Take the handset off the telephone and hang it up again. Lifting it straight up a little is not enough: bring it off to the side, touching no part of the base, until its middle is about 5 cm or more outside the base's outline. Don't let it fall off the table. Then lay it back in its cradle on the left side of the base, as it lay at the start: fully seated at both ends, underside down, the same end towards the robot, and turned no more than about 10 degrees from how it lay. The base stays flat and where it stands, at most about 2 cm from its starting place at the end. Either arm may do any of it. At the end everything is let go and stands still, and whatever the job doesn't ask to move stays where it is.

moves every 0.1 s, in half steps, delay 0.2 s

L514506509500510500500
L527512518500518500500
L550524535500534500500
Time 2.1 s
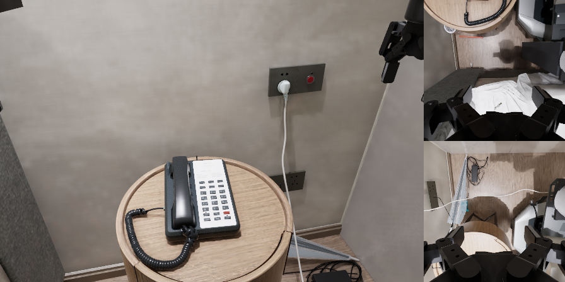C532 R584551366500600498521498402085e610465252 L425548331499600496519496402085e447459218

L568534547500544498500
L559532541498538498500
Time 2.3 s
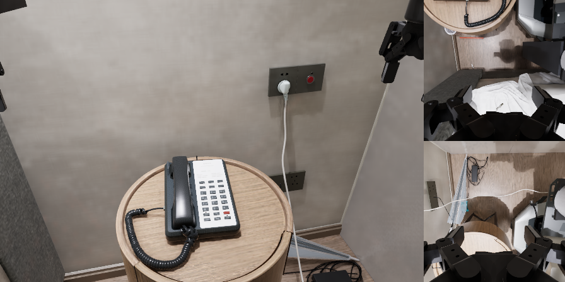C532 R584551366500600498521498402085e610465252 L426548332499600497515497401085e447459218

L562536544496542497500
L564536548496546497500
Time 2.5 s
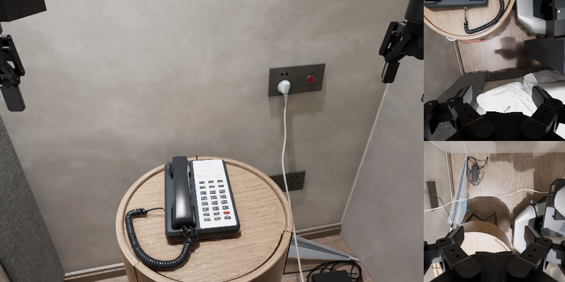C532 R584551366500600498521498402085e610465252 L432551336498600498503498400085e445458221

L555528542498538498500
L562530546499540496500
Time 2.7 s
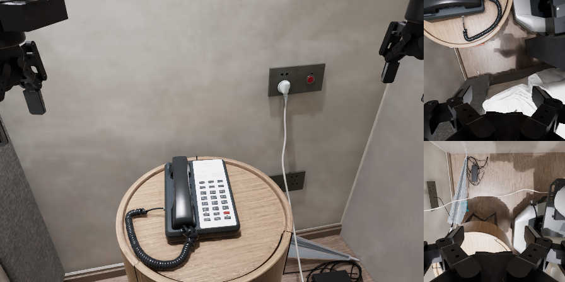C532 R584551366500600498521498402085e610465252 L436553338498600498493498400085e443457224

L568534549499544496500
L555528542497538495500
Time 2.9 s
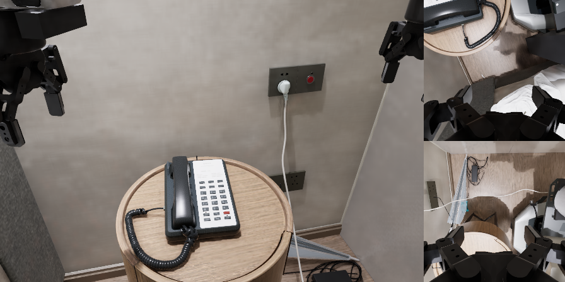C532 R584551366500600498521498402085e610465252 L439554340497600498486498401085e443456227

L562532546496540497500
L567534551496544497500
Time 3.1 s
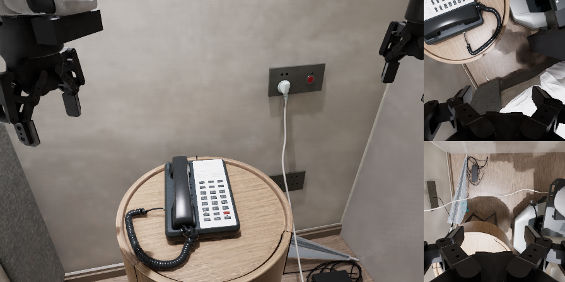C532 R584551366500600498521498402085e610465252 L443556343498600499476498403085e442455230

L556530544498538498500
L564534546496540497500
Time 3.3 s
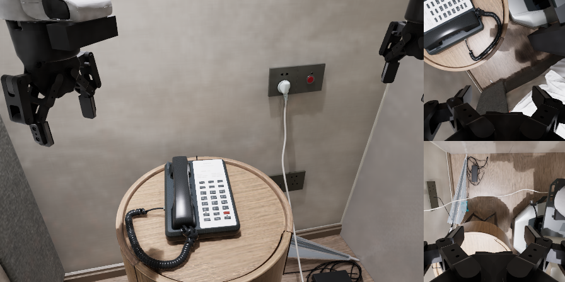C532 R584551366500600498521498402085e610465252 L448558347498600499464498407085e441453235

L568536549496544497500
L555530542496538497500
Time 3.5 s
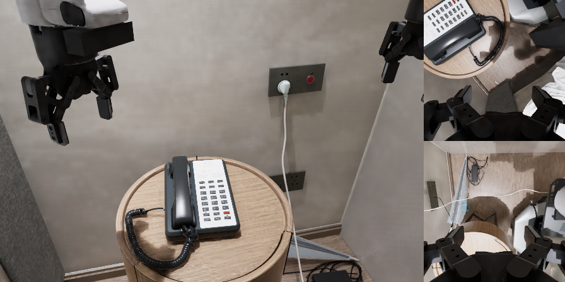C532 R584551366500600498521498402085e610465252 L451560349498600499458498409085e441453239

L562536546496542497500
L565540550496546497500
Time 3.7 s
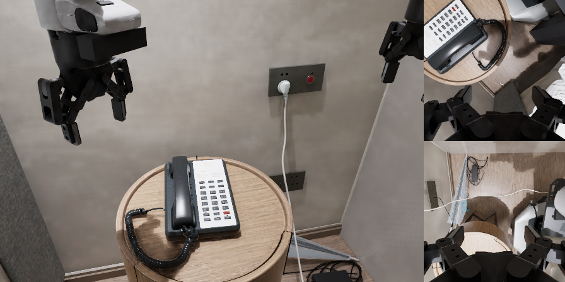C532 R584551366500600498521498402085e610465252 L456562352498600499449498414085e441452243

L555536542498538498500
L558542545498540498500
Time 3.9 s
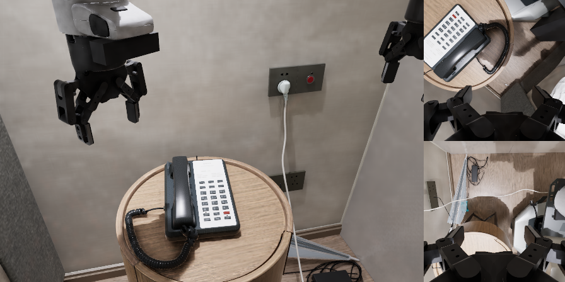C532 R584551366500600498521498402085e610465252 L460563354498600499441498419085e442452247

L562548547498544498500
L551542541498538498500
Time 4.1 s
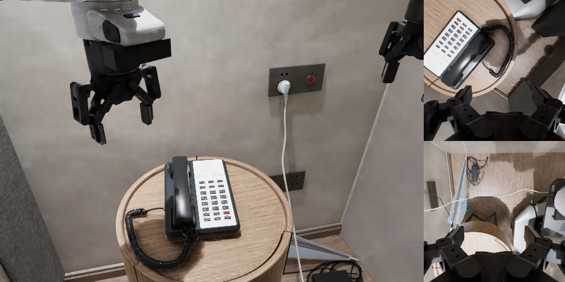C532 R584551366500600498521498402085e610465252 L464566357498600499433498426085e442452252

L554550544498542498500
L556558546498546500500
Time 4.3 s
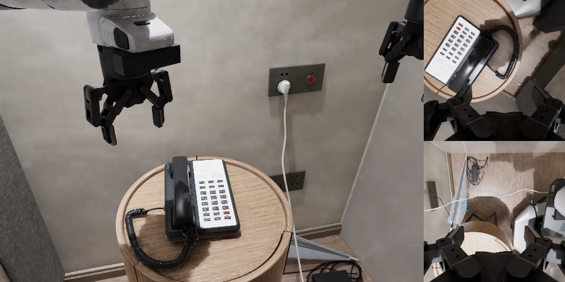C532 R584551366500600498521498402085e610465252 L468568360499600500426499433085e443452256

L545550538498538500500
L547562538498542500500
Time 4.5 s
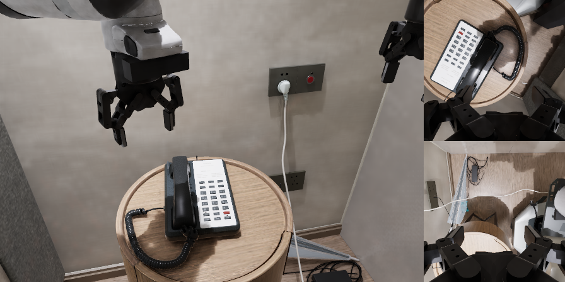C532 R584551366500600498521498402085e610465252 L472572363499600500418500442085e444453262

L543568538498544502500
L536560534500540502500
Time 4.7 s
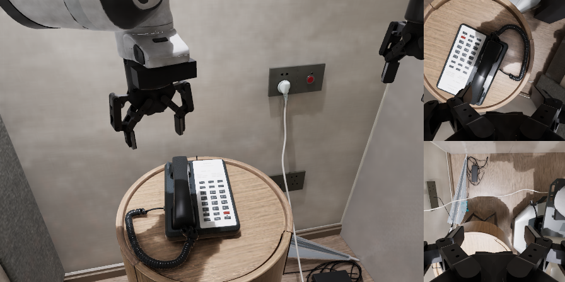C532 R584551366500600498521498402085e610465252 L476575365500600500414500450085e445453267

L529564528500538502500
L523560525500536502500
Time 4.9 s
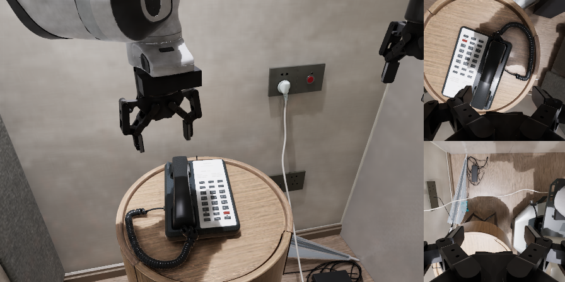C532 R584551366500600498521498402085e610465252 L478578367500600500410500456085e446454270

L518558522500532502500
L514552519500528502500
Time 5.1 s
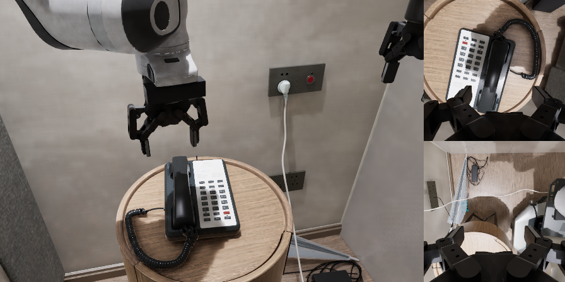C532 R584551366500600498521498402085e610465252 L481583369500600500406500466085e448456276

L513542515500524500500
L510536512500520500500
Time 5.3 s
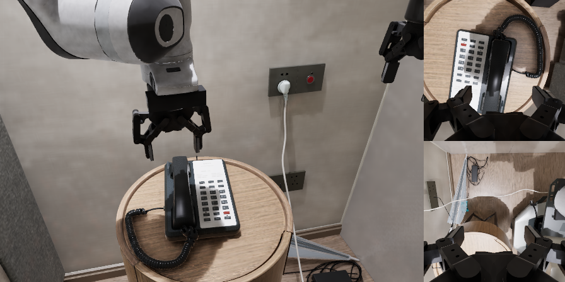C532 R584551366500600498521498402085e610465252 L482587370500600500404500472085e448457279

L506530509500518502500
L504528509500516502500
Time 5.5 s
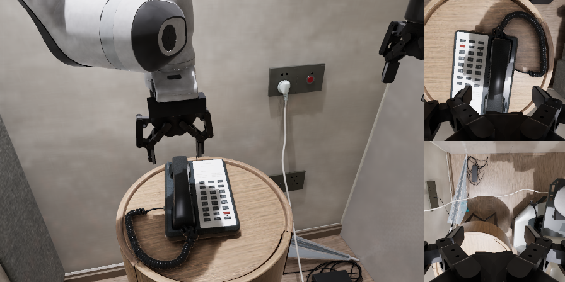C532 R584551366500600498521498402085e610465252 L482589370501600500403500476085e449458281

L504528509500516502500
L505528507500516500500
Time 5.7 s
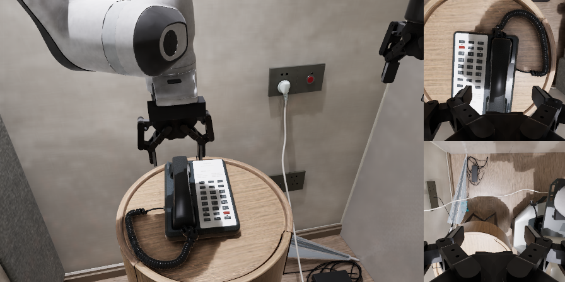C532 R584551366500600498521498402085e610465252 L483591370500600500402500479085e449458282

L503528507500516500500
L503522507500512502500
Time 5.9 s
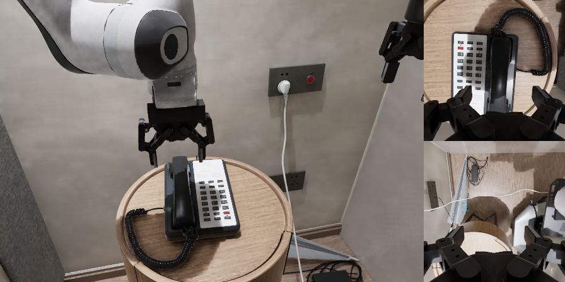C532 R584551366500600498521498402085e610465252 L483592370500600499402500481085e449458283

L501518506500508502500
L501512506502506502500
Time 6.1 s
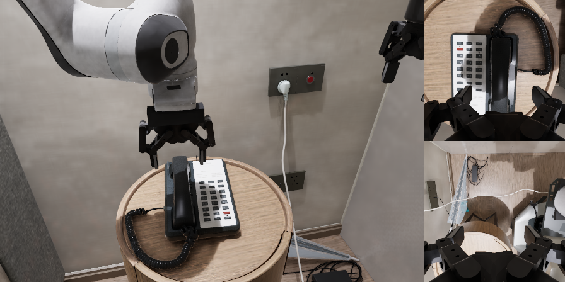C532 R584551366500600498521498402085e610465252 L483593371501600499401501484085e449459284

L501510506502506500500
L501508504
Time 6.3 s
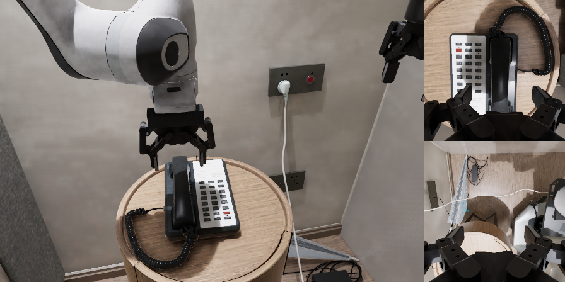C532 R584551366500600498521498402085e610465252 L483594371500600499401500485085e449459285

L499508504
L500508502
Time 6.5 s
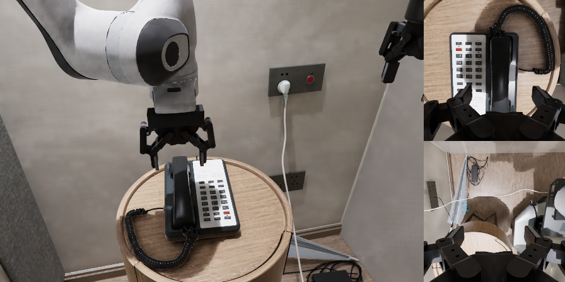C532 R584551366500600498521498402085e610465252 L483594371500600500401500485085e449459285

L498508502
L498504502
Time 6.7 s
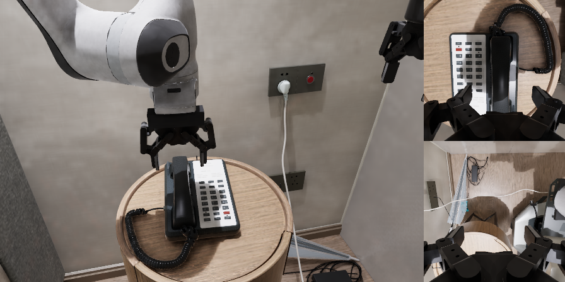C532 R584551366500600498521498402085e610465252 L483594371500600500401500486085e449459285

hold
hold
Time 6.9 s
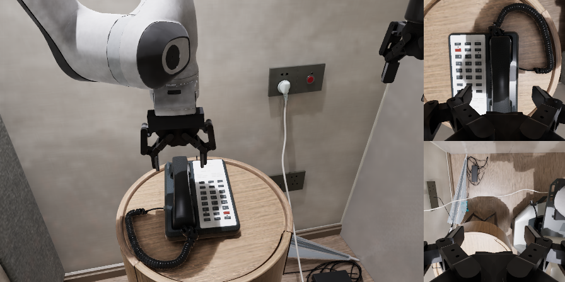C532 R584551366500600498521498402085e610465252 L483595371500600500401500487085e449460285

hold
hold
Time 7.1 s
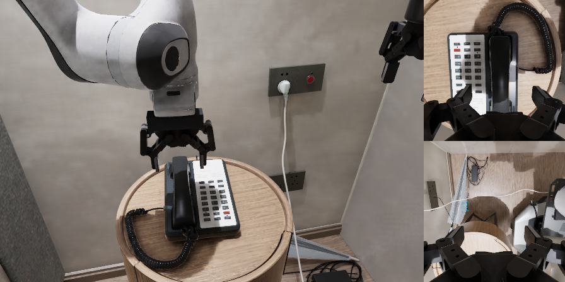C532 R584551366500600498521498402085e610465252 L483595371500600500401500487085e449460286

hold
hold
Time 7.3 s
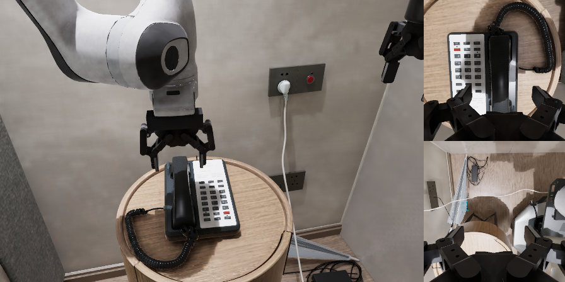C532 R584551366500600498521498402085e610465252 L483595371500600500401500487085e449460286

L495518515500502502500
L492536531500506502500
L490560537500506500500
L490582537498506500500
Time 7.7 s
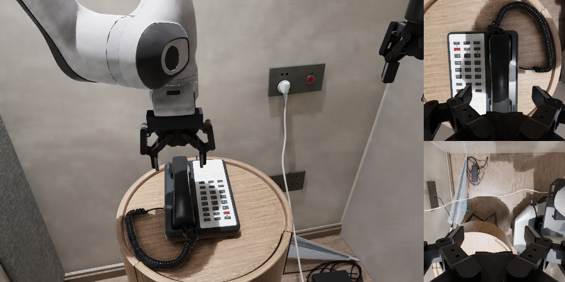C532 R584551366500600498521498402085e610465252 L483596372500600500401500489085e449460287

L492584527
L494578517
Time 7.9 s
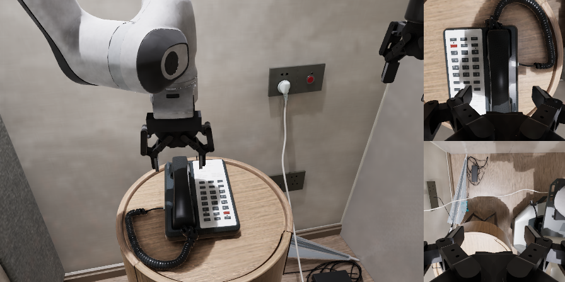C532 R584551366500600498521498402085e610465252 L482600375500600501400500490085e450462291

L500558512
L500540510
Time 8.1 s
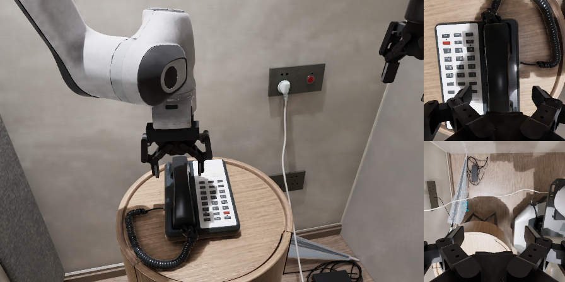C532 R584551366500600498521498402085e610465252 L482605376500600500400500491085e450465295

L498522508
L498510508
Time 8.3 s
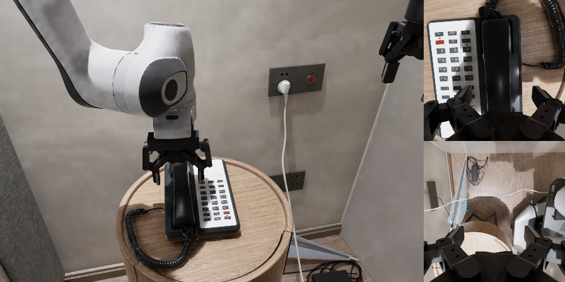C532 R584551366500600498521498402085e610465252 L482610376500600499400500491085e450467298

L497504505502500500460
L497500505502500500460
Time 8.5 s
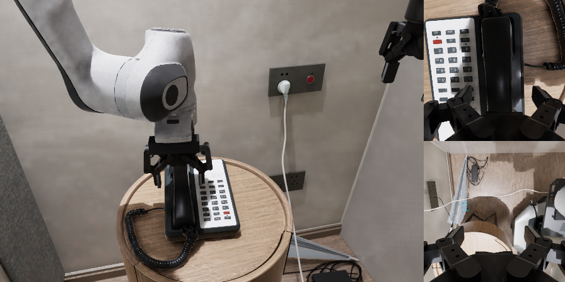C532 R584551366500600498521498402085e610465252 L482611376500600499400500492085e450468299

L497500504502500502460
L495502503502500502460
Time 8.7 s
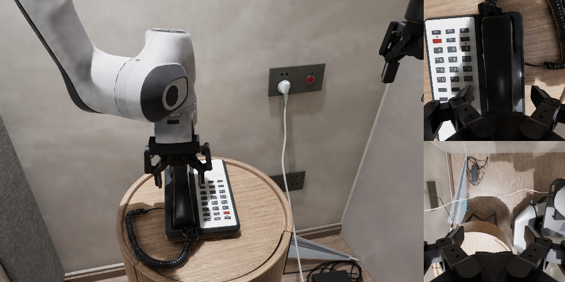C532 R584551366500600498521498402085e610465252 L482611376501600499400501492077e450468300

L496502501502500502460
L500502502500498500460
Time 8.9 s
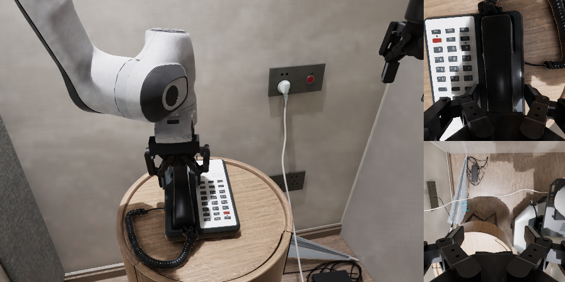C532 R584551366500600498521498402085e610465252 L482611377500600500400500492055e450468300

L502502500500498500460
L500502498500498500463
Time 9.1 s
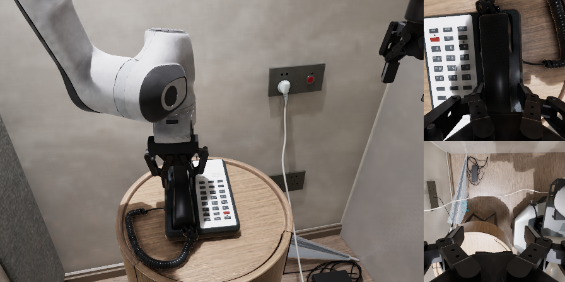C532 R584551366500600498521498402085e610465252 L481611377500600500400500492041e451468300

L498502498498498500466
L498502498498498500466
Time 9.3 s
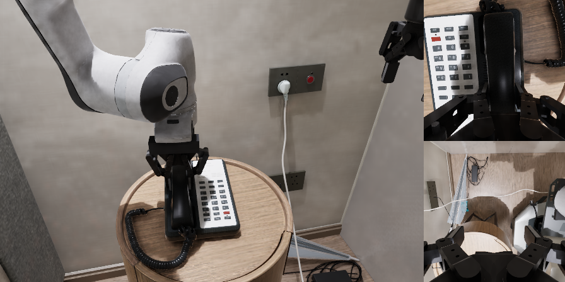C532 R584551366500600498521498402085e610465252 L482611377500600500400500492034e451468300

L498502498498498500466
hold
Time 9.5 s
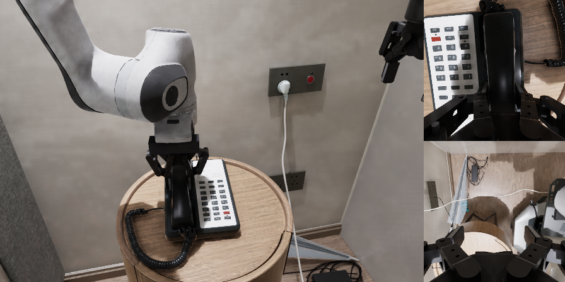C532 R584551366500600498521498402085e610465252 L482611377500600500400500492034e451468300

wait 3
L499498496
L497494495
L497488493
L498482491
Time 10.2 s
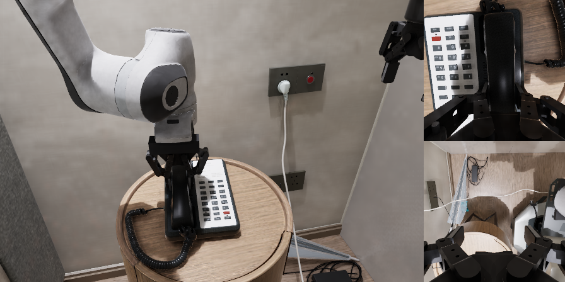C532 R584551366500600498521498402085e610465252 L482611377500600500400500492034e451468300

L497468487
L497456485
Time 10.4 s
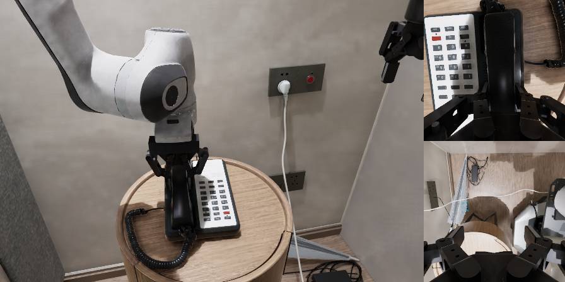C532 R584551366500600498521498402085e610465252 L482611377500600500400500491034e451468300

L493438484
L489420485
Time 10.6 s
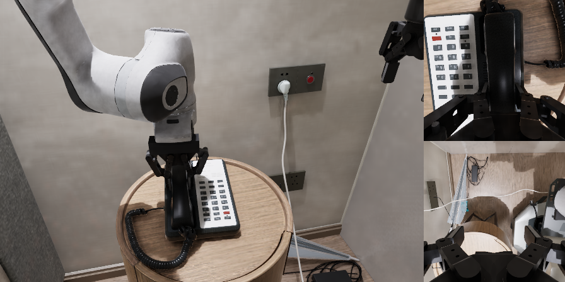C532 R584551366500600498521498402085e610465252 L482611377500600500400500490034e451468299

L466412487
L444410486
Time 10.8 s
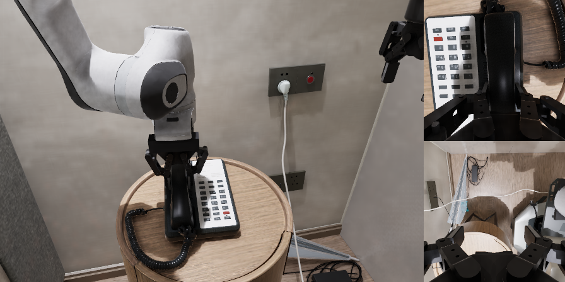C532 R584551366500600498521498402085e610465252 L481610377500600499401500490034e450467298

L420426483
L404442478
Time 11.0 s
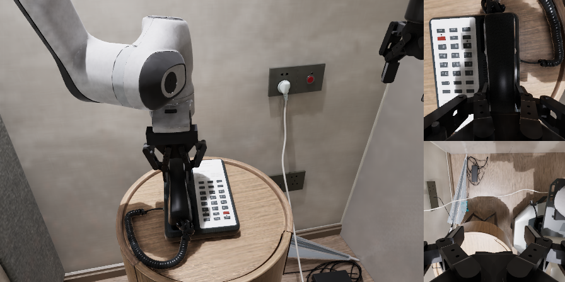C532 R584551366500600498521498402085e610465252 L480605377500600499401500489034e450465296

L403456474
L432466474
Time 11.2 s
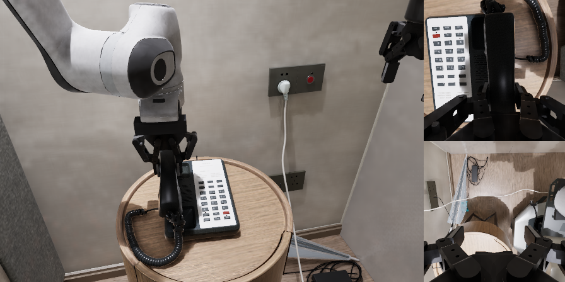C532 R584551366500600498521498402085e610465252 L474601378500600499401500489034e448463293

L446472475502506500490
L460474477502506500490
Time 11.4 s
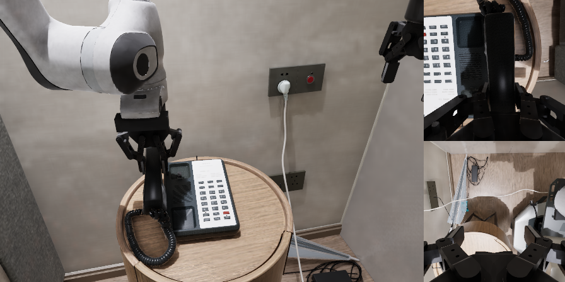C532 R584551366500600498521498402085e610465252 L464600377500600499401500489034e445462291

L463474480502506500490
L464474484504506499490
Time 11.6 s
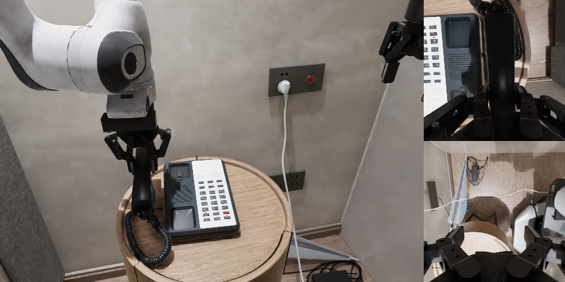C532 R584551366500600498521498402085e610465252 L461600376500600498401499489034e444461290

L466474485504506499490
L472474486504506499490
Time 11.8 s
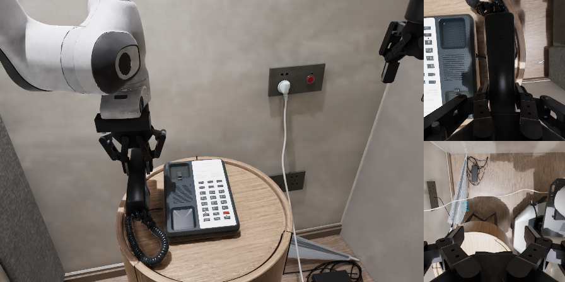C532 R584551366500600498521498402085e610465252 L458600376499600498401499489034e443461290

L478474487504506499490
L482474488504506499490
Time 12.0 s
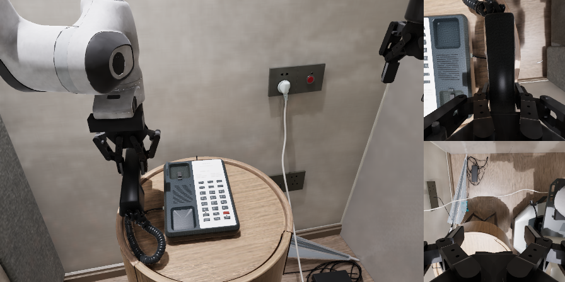C532 R584551366500600498521498402085e610465252 L456600376500600498401499489034e443461289

L484474489504506499490
L482474488504506499490
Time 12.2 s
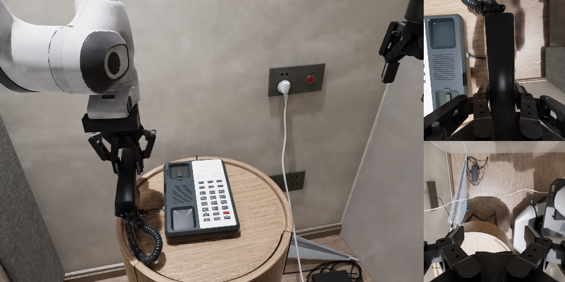C532 R584551366500600498521498402085e610465252 L454600376500600498401499489034e442461289

L488474487504506499490
L492474488504506499490
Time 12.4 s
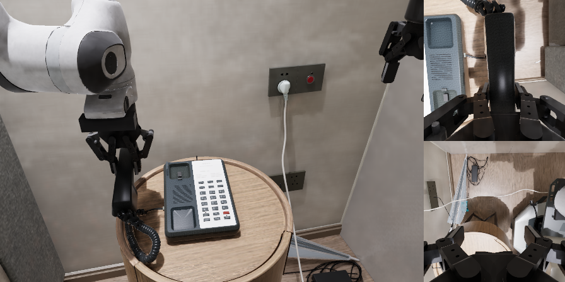C532 R584551366500600498521498402085e610465252 L453600376500600498401499489034e442461289

L499474487504506499490
L500474488504506499490
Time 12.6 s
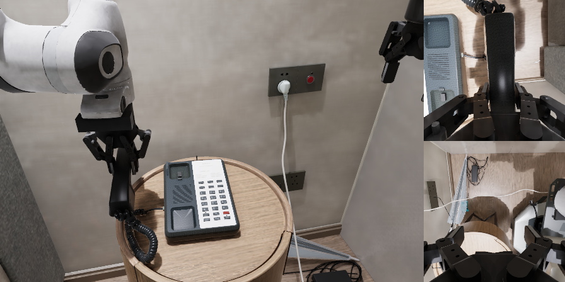C532 R584551366500600498521498402085e610465252 L451600376500600498401499489034e442461289

L502474488504506499490
L502474488504506499490
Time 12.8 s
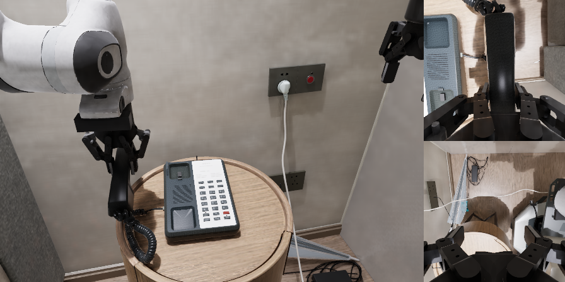C532 R584551366500600498521498402085e610465252 L451599376500600498401499489034e442461289

L502476488504504499490
L502482490
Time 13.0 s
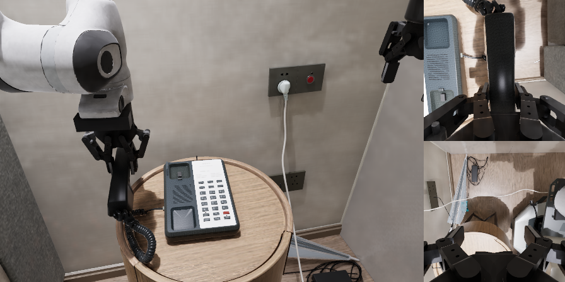C532 R584551366500600498521498402085e610465252 L451599376500600498401500490034e442460288

L501490494
hold
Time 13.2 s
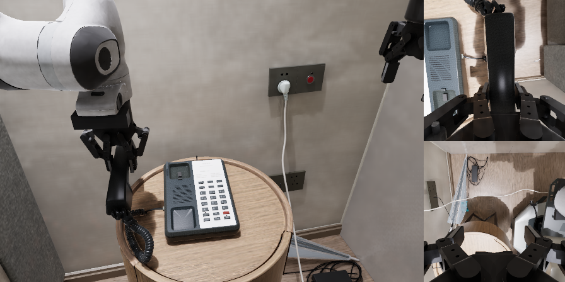C532 R584551366500600498521498402085e610465252 L451597375500600499400500491034e442459286

L502504502
L501508504
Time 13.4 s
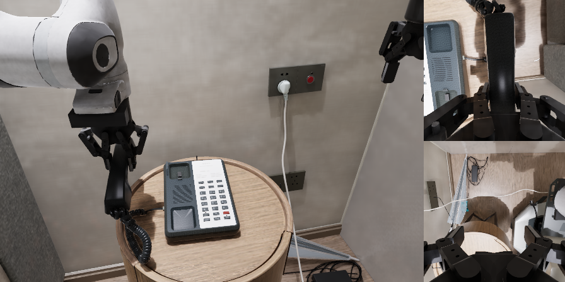C532 R584551366500600498521498402085e610465252 L451595374500600500400500491034e441458284

L503508507
L503506507
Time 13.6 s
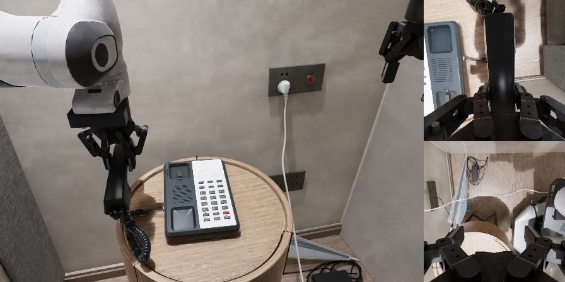C532 R584551366500600498521498402085e610465252 L451595373500600500400500491034e441458284

L501506506
L501506506
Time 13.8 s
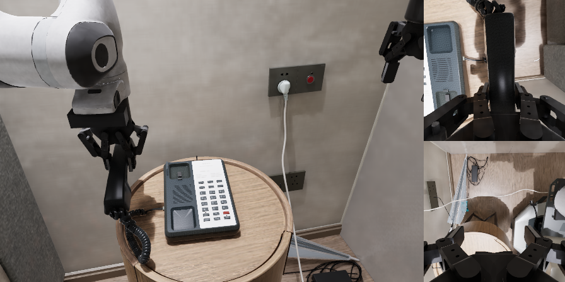C532 R584551366500600498521498402085e610465252 L451596374500600500400500491034e441458284

L501506506
L501506506
L501504506
L501502506
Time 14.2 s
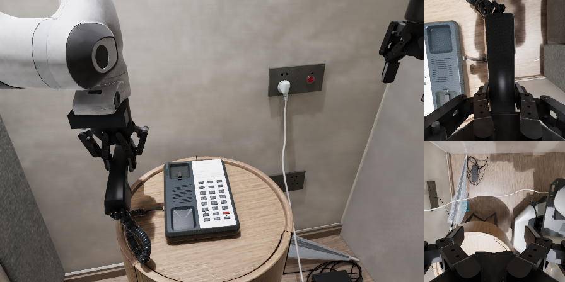C532 R584551366500600498521498402085e610465252 L451596374500600500400500491034e441459284

L501498506
L501498504
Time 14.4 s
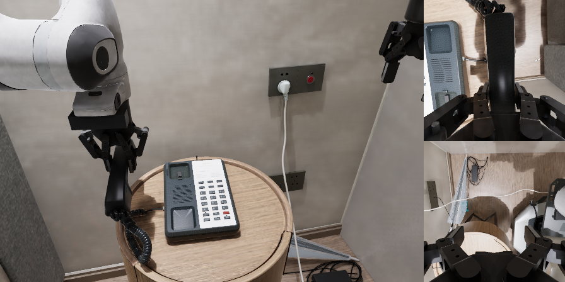C532 R584551366500600498521498402085e610465252 L452597374500600500400500491034e441459285

hold
hold
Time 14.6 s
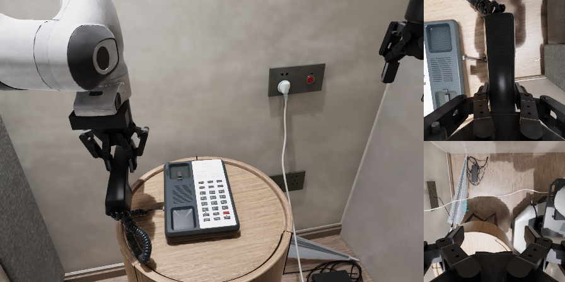C532 R584551366500600498521498402085e610465252 L452597374500600500400500491034e441459285

hold
hold
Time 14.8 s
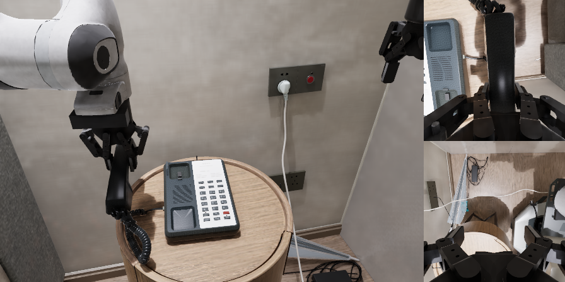C532 R584551366500600498521498402085e610465252 L452596375500600500400500491034e441459285

L524500495
L549498490500498502490
L577502495500496502490
L596506499
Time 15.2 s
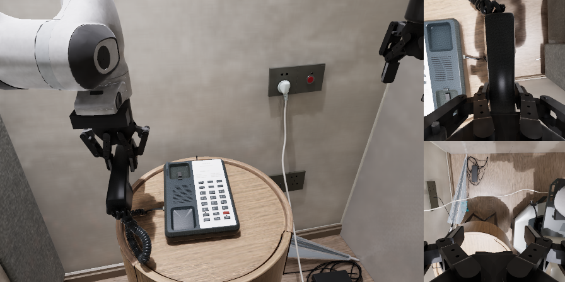C532 R584551366500600498521498402085e610465252 L453596374500600500400500492034e442459285

L583506503
L580514510500496502490
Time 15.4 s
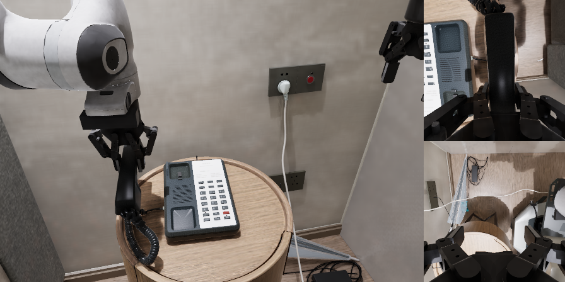C532 R584551366500600498521498402085e610465252 L458596374501600500400501491034e443459285

L571518513499494504490
L552516513499494504490
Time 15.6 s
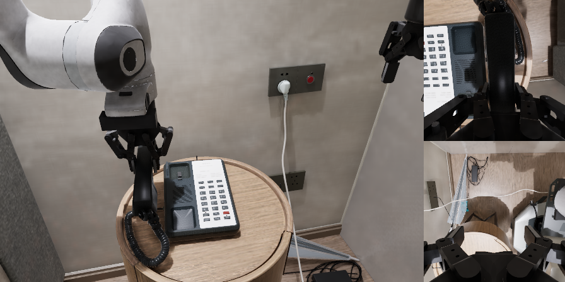C532 R584551366500600498521498402085e610465252 L466597374501600500400501490034e445460286

L549522512
L542524513
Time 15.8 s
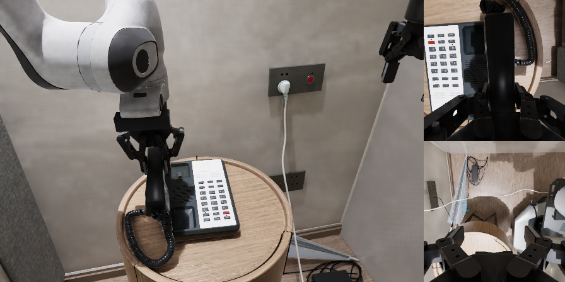C532 R584551366500600498521498402085e610465252 L472598375502600500401502489034e446461288

L536522512
L531524510
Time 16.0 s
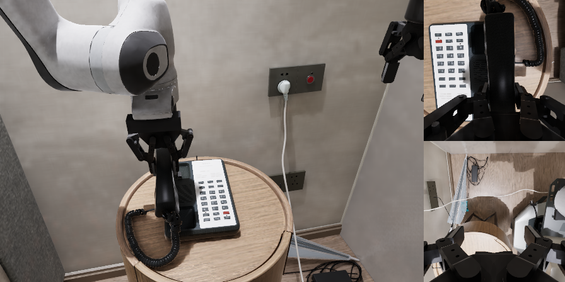C532 R584551366500600498521498402085e610465252 L475599375502600500401502488034e447461290

L525522509
L519522508
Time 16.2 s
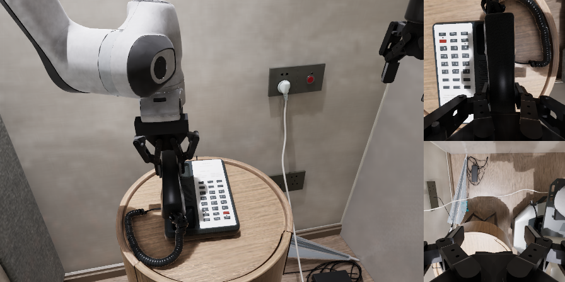C532 R584551366500600498521498402085e610465252 L478601375502600499401502488034e448463292

L514520509
L512518509
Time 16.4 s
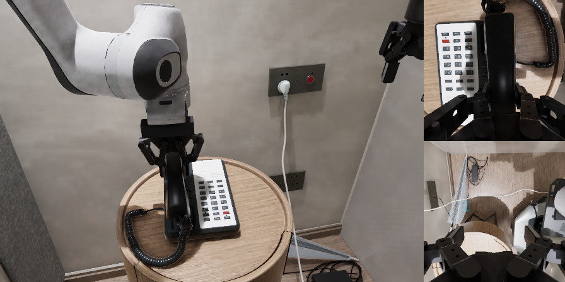C532 R584551366500600498521498402085e610465252 L480603376502600498401501488034e449464294

L511518508
L509518508
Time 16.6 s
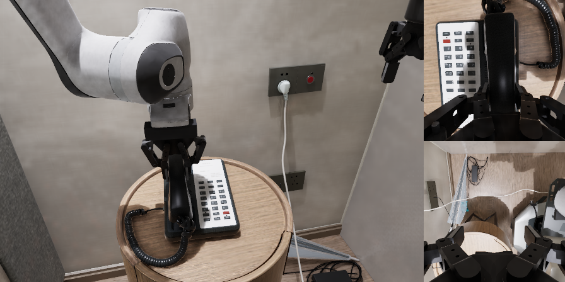C532 R584551366500600498521498402085e610465252 L481604376501600498401501488034e449465295

L507516507
L505512507
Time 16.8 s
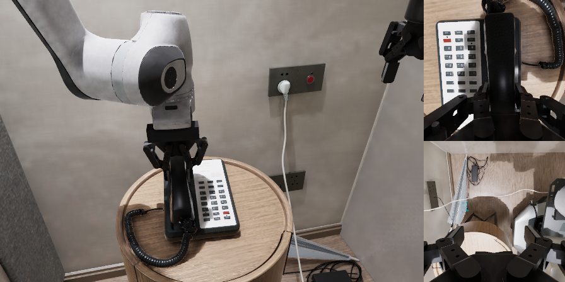C532 R584551366500600498521498402085e610465252 L482605376502600498401501488034e449465296

L503506507
L501502506505500503490
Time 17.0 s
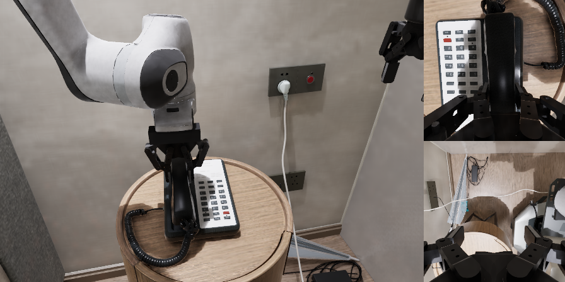C532 R584551366500600498521498402085e610465252 L482606376502600498401501488034e450466296

L499500506505500503490
hold
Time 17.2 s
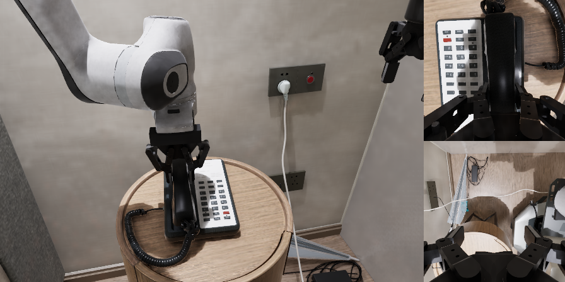C532 R584551366500600498521498402085e610465252 L482606376502600498401501488034e450466297

hold
hold
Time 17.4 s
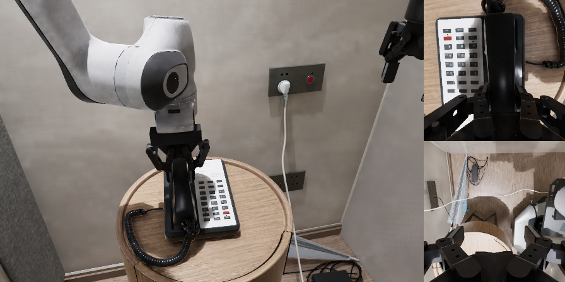C532 R584551366500600498521498402085e610465252 L483606377501600499401501488034e450466297

L496502497
L496502497
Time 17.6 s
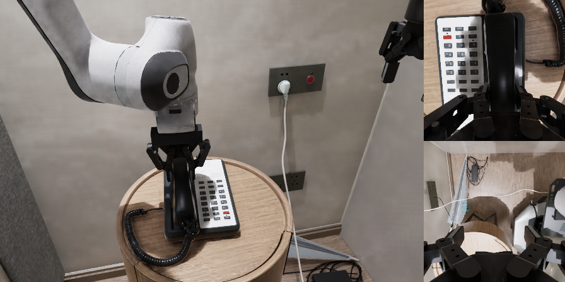C532 R584551366500600498521498402085e610465252 L483606377501600500401501488034e450466297

L497502495
L497500495
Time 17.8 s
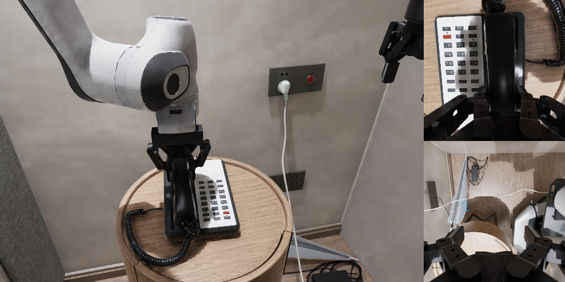C532 R584551366500600498521498402085e610465252 L483606377500600500401500488034e450466297

L499500496
hold
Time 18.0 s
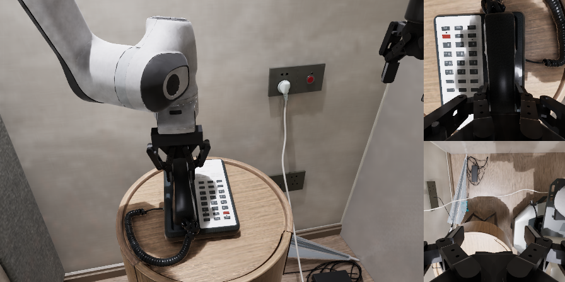C532 R584551366500600498521498402085e610465252 L482607377500600500401500488034e450466297

hold
hold
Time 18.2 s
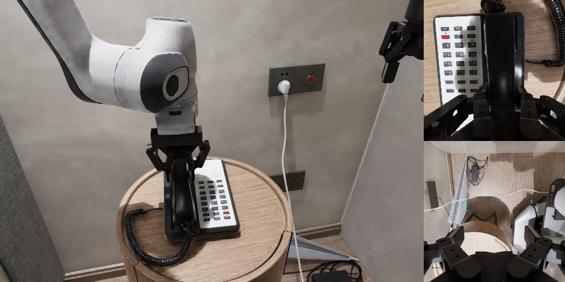C532 R584551366500600498521498402085e610465252 L482607377500600501401500488034e450466297

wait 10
L498504502
L495510503
L495514505
L496518507
L496520511
L497524514
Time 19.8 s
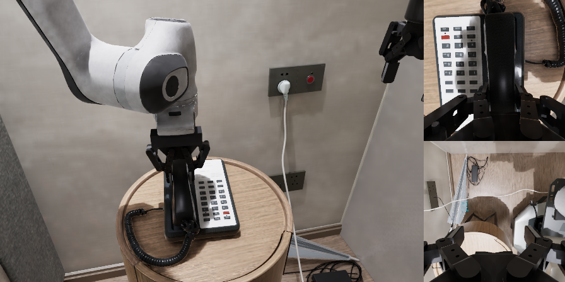C532 R584551366500600498521498402085e610465252 L482607377500600501401500488034e450466297

L500526510
L501528506
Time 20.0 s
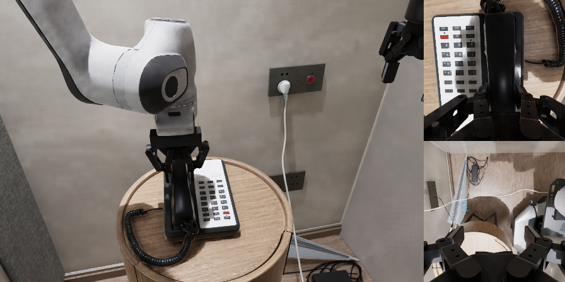C532 R584551366500600498521498402085e610465252 L482607377500600501401500488034e450466297

L503524505
L503522507
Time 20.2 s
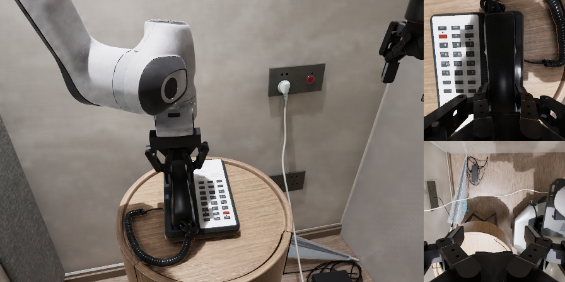C532 R584551366500600498521498402085e610465252 L482608377500600501401500488034e450466297

L503518507
L501516506
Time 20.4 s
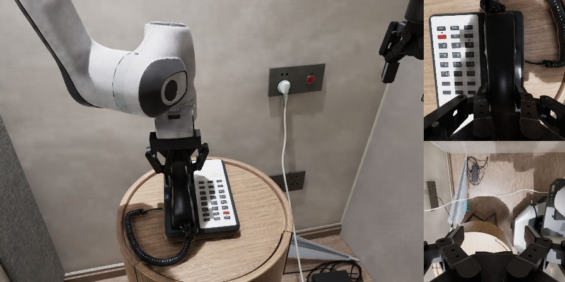C532 R584551366500600498521498402085e610465252 L482609377500600501401500488034e450467298

L501516506
L501516506
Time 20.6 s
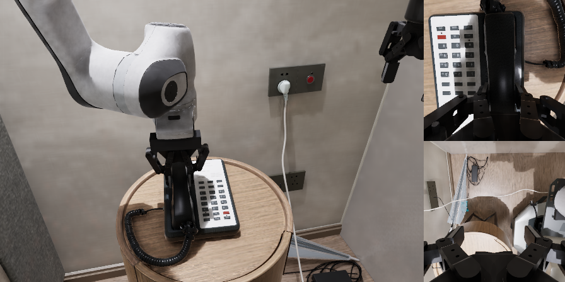C532 R584551366500600498521498402085e610465252 L482609377500600501401500488034e450467298

L501514506
L503510507
L502506509
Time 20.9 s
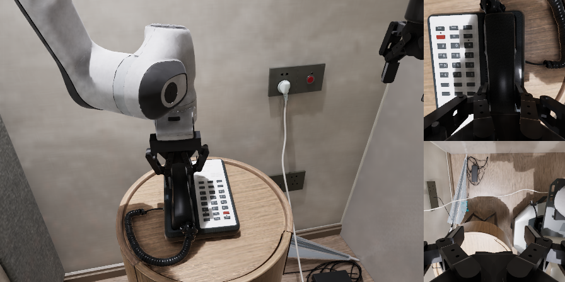C532 R584551366500600498521498402085e610465252 L482610377500600501401500488034e450467299

L502502509
L503500507
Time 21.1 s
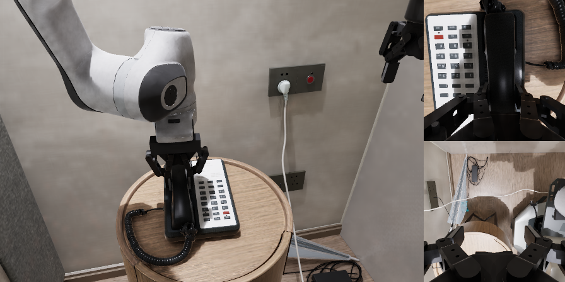C532 R584551366500600498521498402085e610465252 L482611377500600501401500488034e450468299

L501498504
L501498504
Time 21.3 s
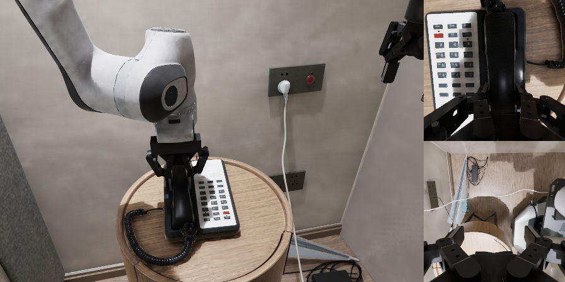C532 R584551366500600498521498402085e610465252 L482611377500600501401500488034e450468300

hold
hold
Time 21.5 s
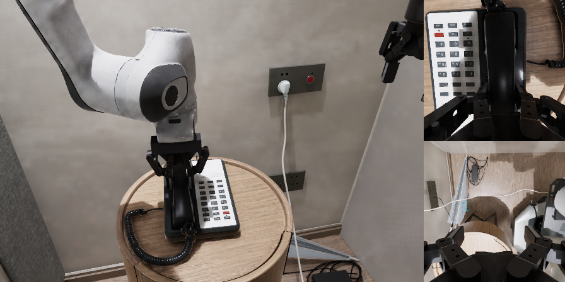C532 R584551366500600498521498402085e610465252 L482611378500600501401500488034e450468300

L499500496
L499500496
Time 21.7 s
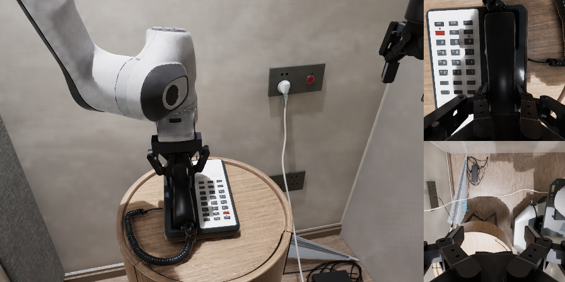C532 R584551366500600498521498402085e610465252 L482611378500600501401501488034e450468300

L499500496
L497500495498500502526
L497500493498500502526
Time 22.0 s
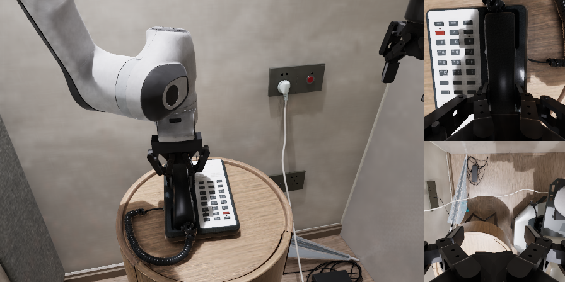C532 R584551366500600498521498402085e610465252 L482611378500600501401501488034e450468300

L497498493498500502526
L497496493498500502519
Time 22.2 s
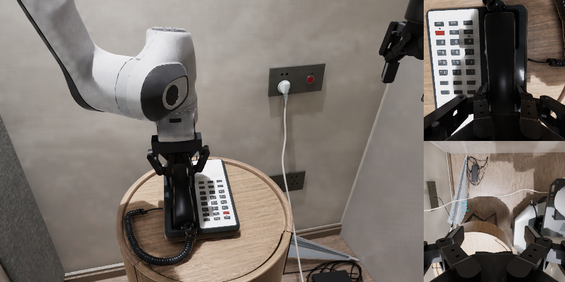C532 R584551366500600498521498402085e610465252 L482611378500600501401500488037e450468300

L497482495500500500536
L498470498500500500527
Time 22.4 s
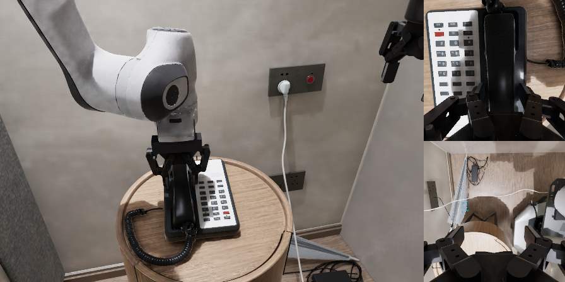C532 R584551366500600498521498402085e610465252 L482611378500600500401500488054e450468300

L498444498500500500525
L497422495500500500518
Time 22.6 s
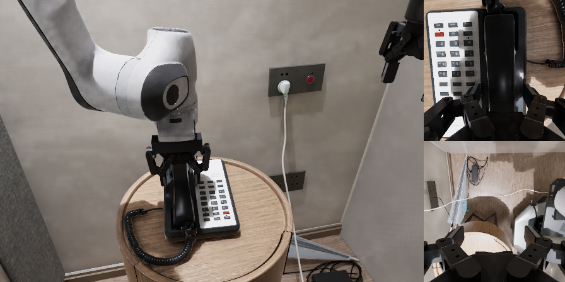C532 R584551366500600498521498402085e610465252 L482611378500600500401500488067e450468300

L500412492500502500509
L500408488
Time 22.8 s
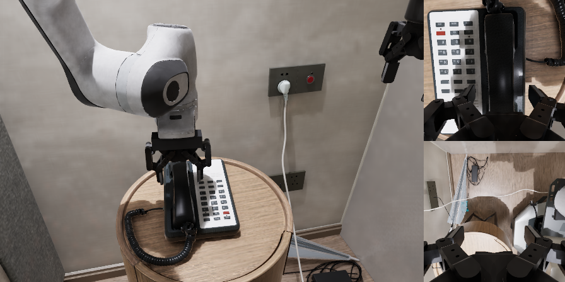C532 R584551366500600498521498402085e610465252 L482608379499600500401499488080e450467299

L501432486
L501458484
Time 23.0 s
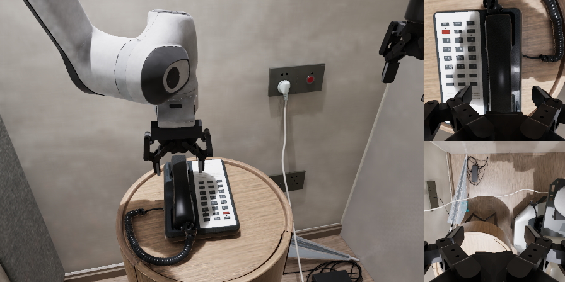C532 R584551366500600498521498402085e610465252 L482601379498600501401498488085e450465295

L499480484
L500494482497500495500
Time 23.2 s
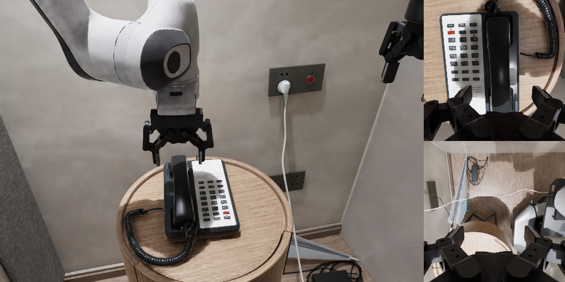C532 R584551366500600498521498402085e610465252 L482597380497600502401498488085e450463292

L500498482497500493500
L499498484497500493500
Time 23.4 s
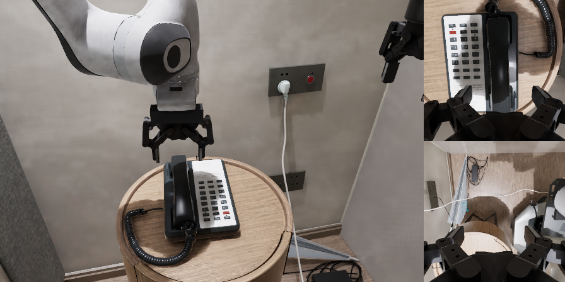C532 R584551366500600498521498402085e610465252 L482596380497600502401497488085e449463291

L499498485
L498496489
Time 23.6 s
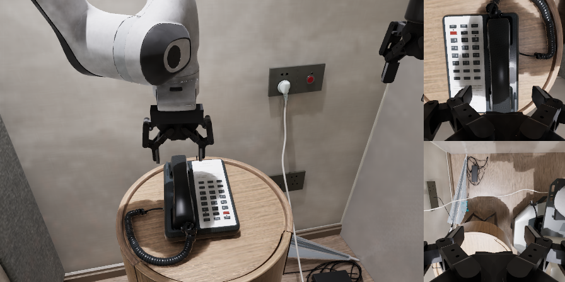C532 R584551366500600498521498402085e610465252 L482596379498600501401498487085e449463291

L499494494
L501494496
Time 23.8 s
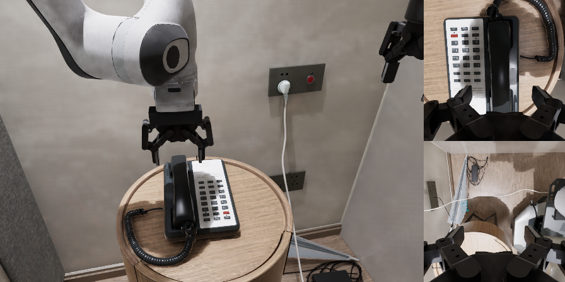C532 R584551366500600498521498402085e610465252 L482597378500600500401500488085e449462291

L500496500
hold
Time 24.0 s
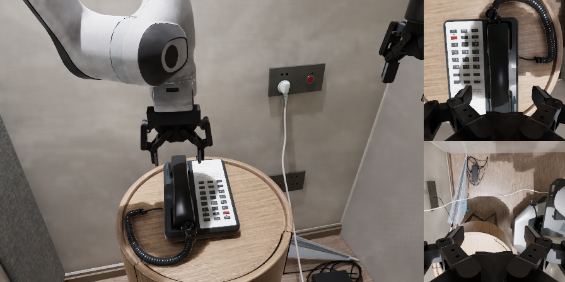C532 R584551366500600498521498402085e610465252 L482596377500600500401500488085e449462291

hold
L501502504
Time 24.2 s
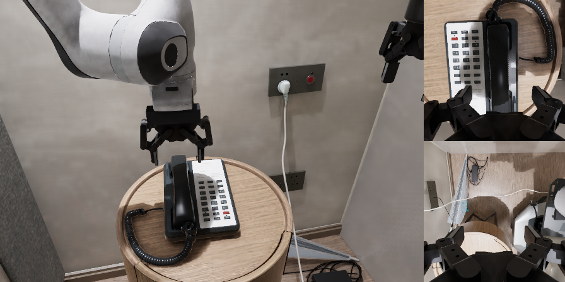C532 R584551366500600498521498402085e610465252 L482596377500600500401500488085e449462290

L501504504
L501504504
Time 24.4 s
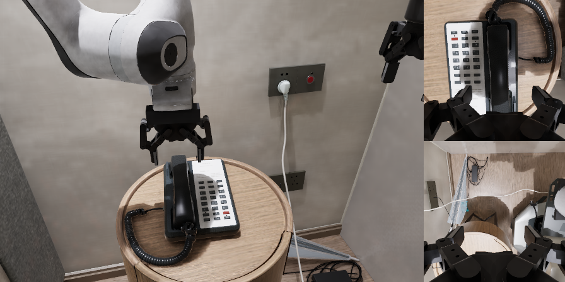C532 R584551366500600498521498402085e610465252 L482596377500600500401500488085e449462290

L502504502
hold
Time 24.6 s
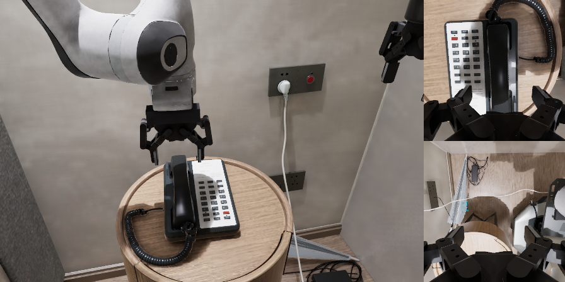C532 R584551366500600498521498402085e610465252 L482595377500600500401500488085e449462290

hold
hold
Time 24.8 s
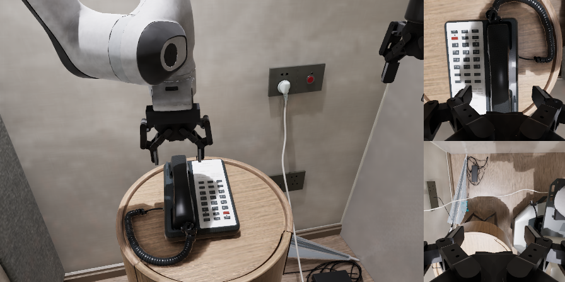C532 R584551366500600498521498402085e610465252 L482596377500600500401500488085e449462290

hold
hold
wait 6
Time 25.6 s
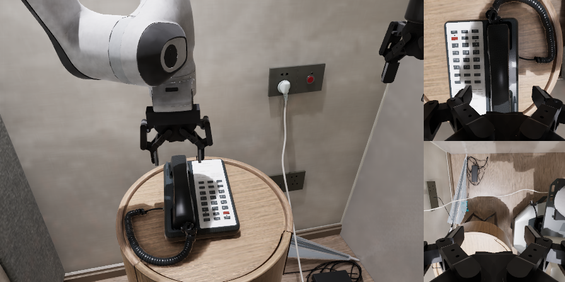C532 R584551366500600498521498402085e610465252 L482596377500600500401500488085e449462290

hold
hold
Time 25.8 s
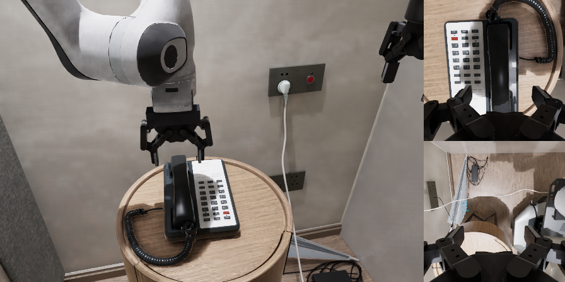C532 R584551366500600498521498402085e610465252 L482596377500600500401500488085e449462290

hold
hold
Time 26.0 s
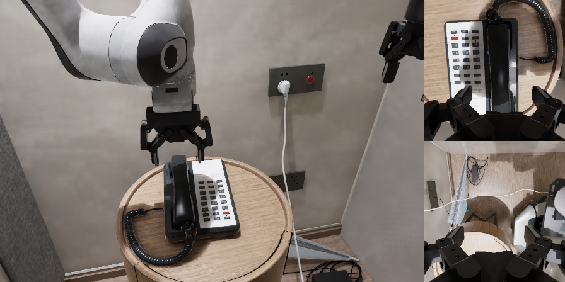C532 R584551366500600498521498402085e610465252 L482596377500600500401500488085e449462290

hold
hold
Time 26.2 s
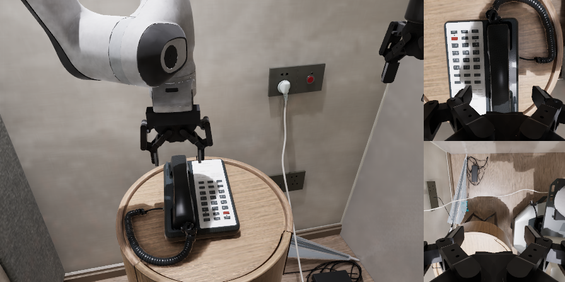C532 R584551366500600498521498402085e610465252 L482596377500600500401500488085e449462290

hold
hold
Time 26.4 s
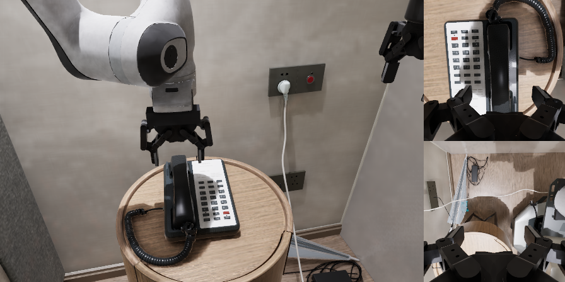C532 R584551366500600498521498402085e610465252 L482596377500600500401500488085e449462290

hold
hold
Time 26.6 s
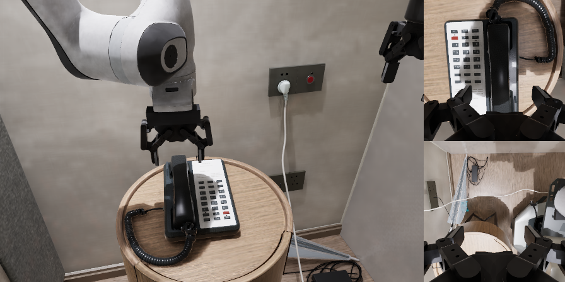C532 R584551366500600498521498402085e610465252 L482596377500600501401500488085e449462290

hold
hold
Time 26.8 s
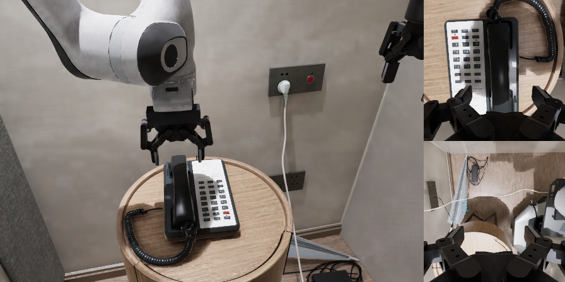C532 R584551366500600498521498402085e610465252 L482596377500600501401500488085e449462290

done
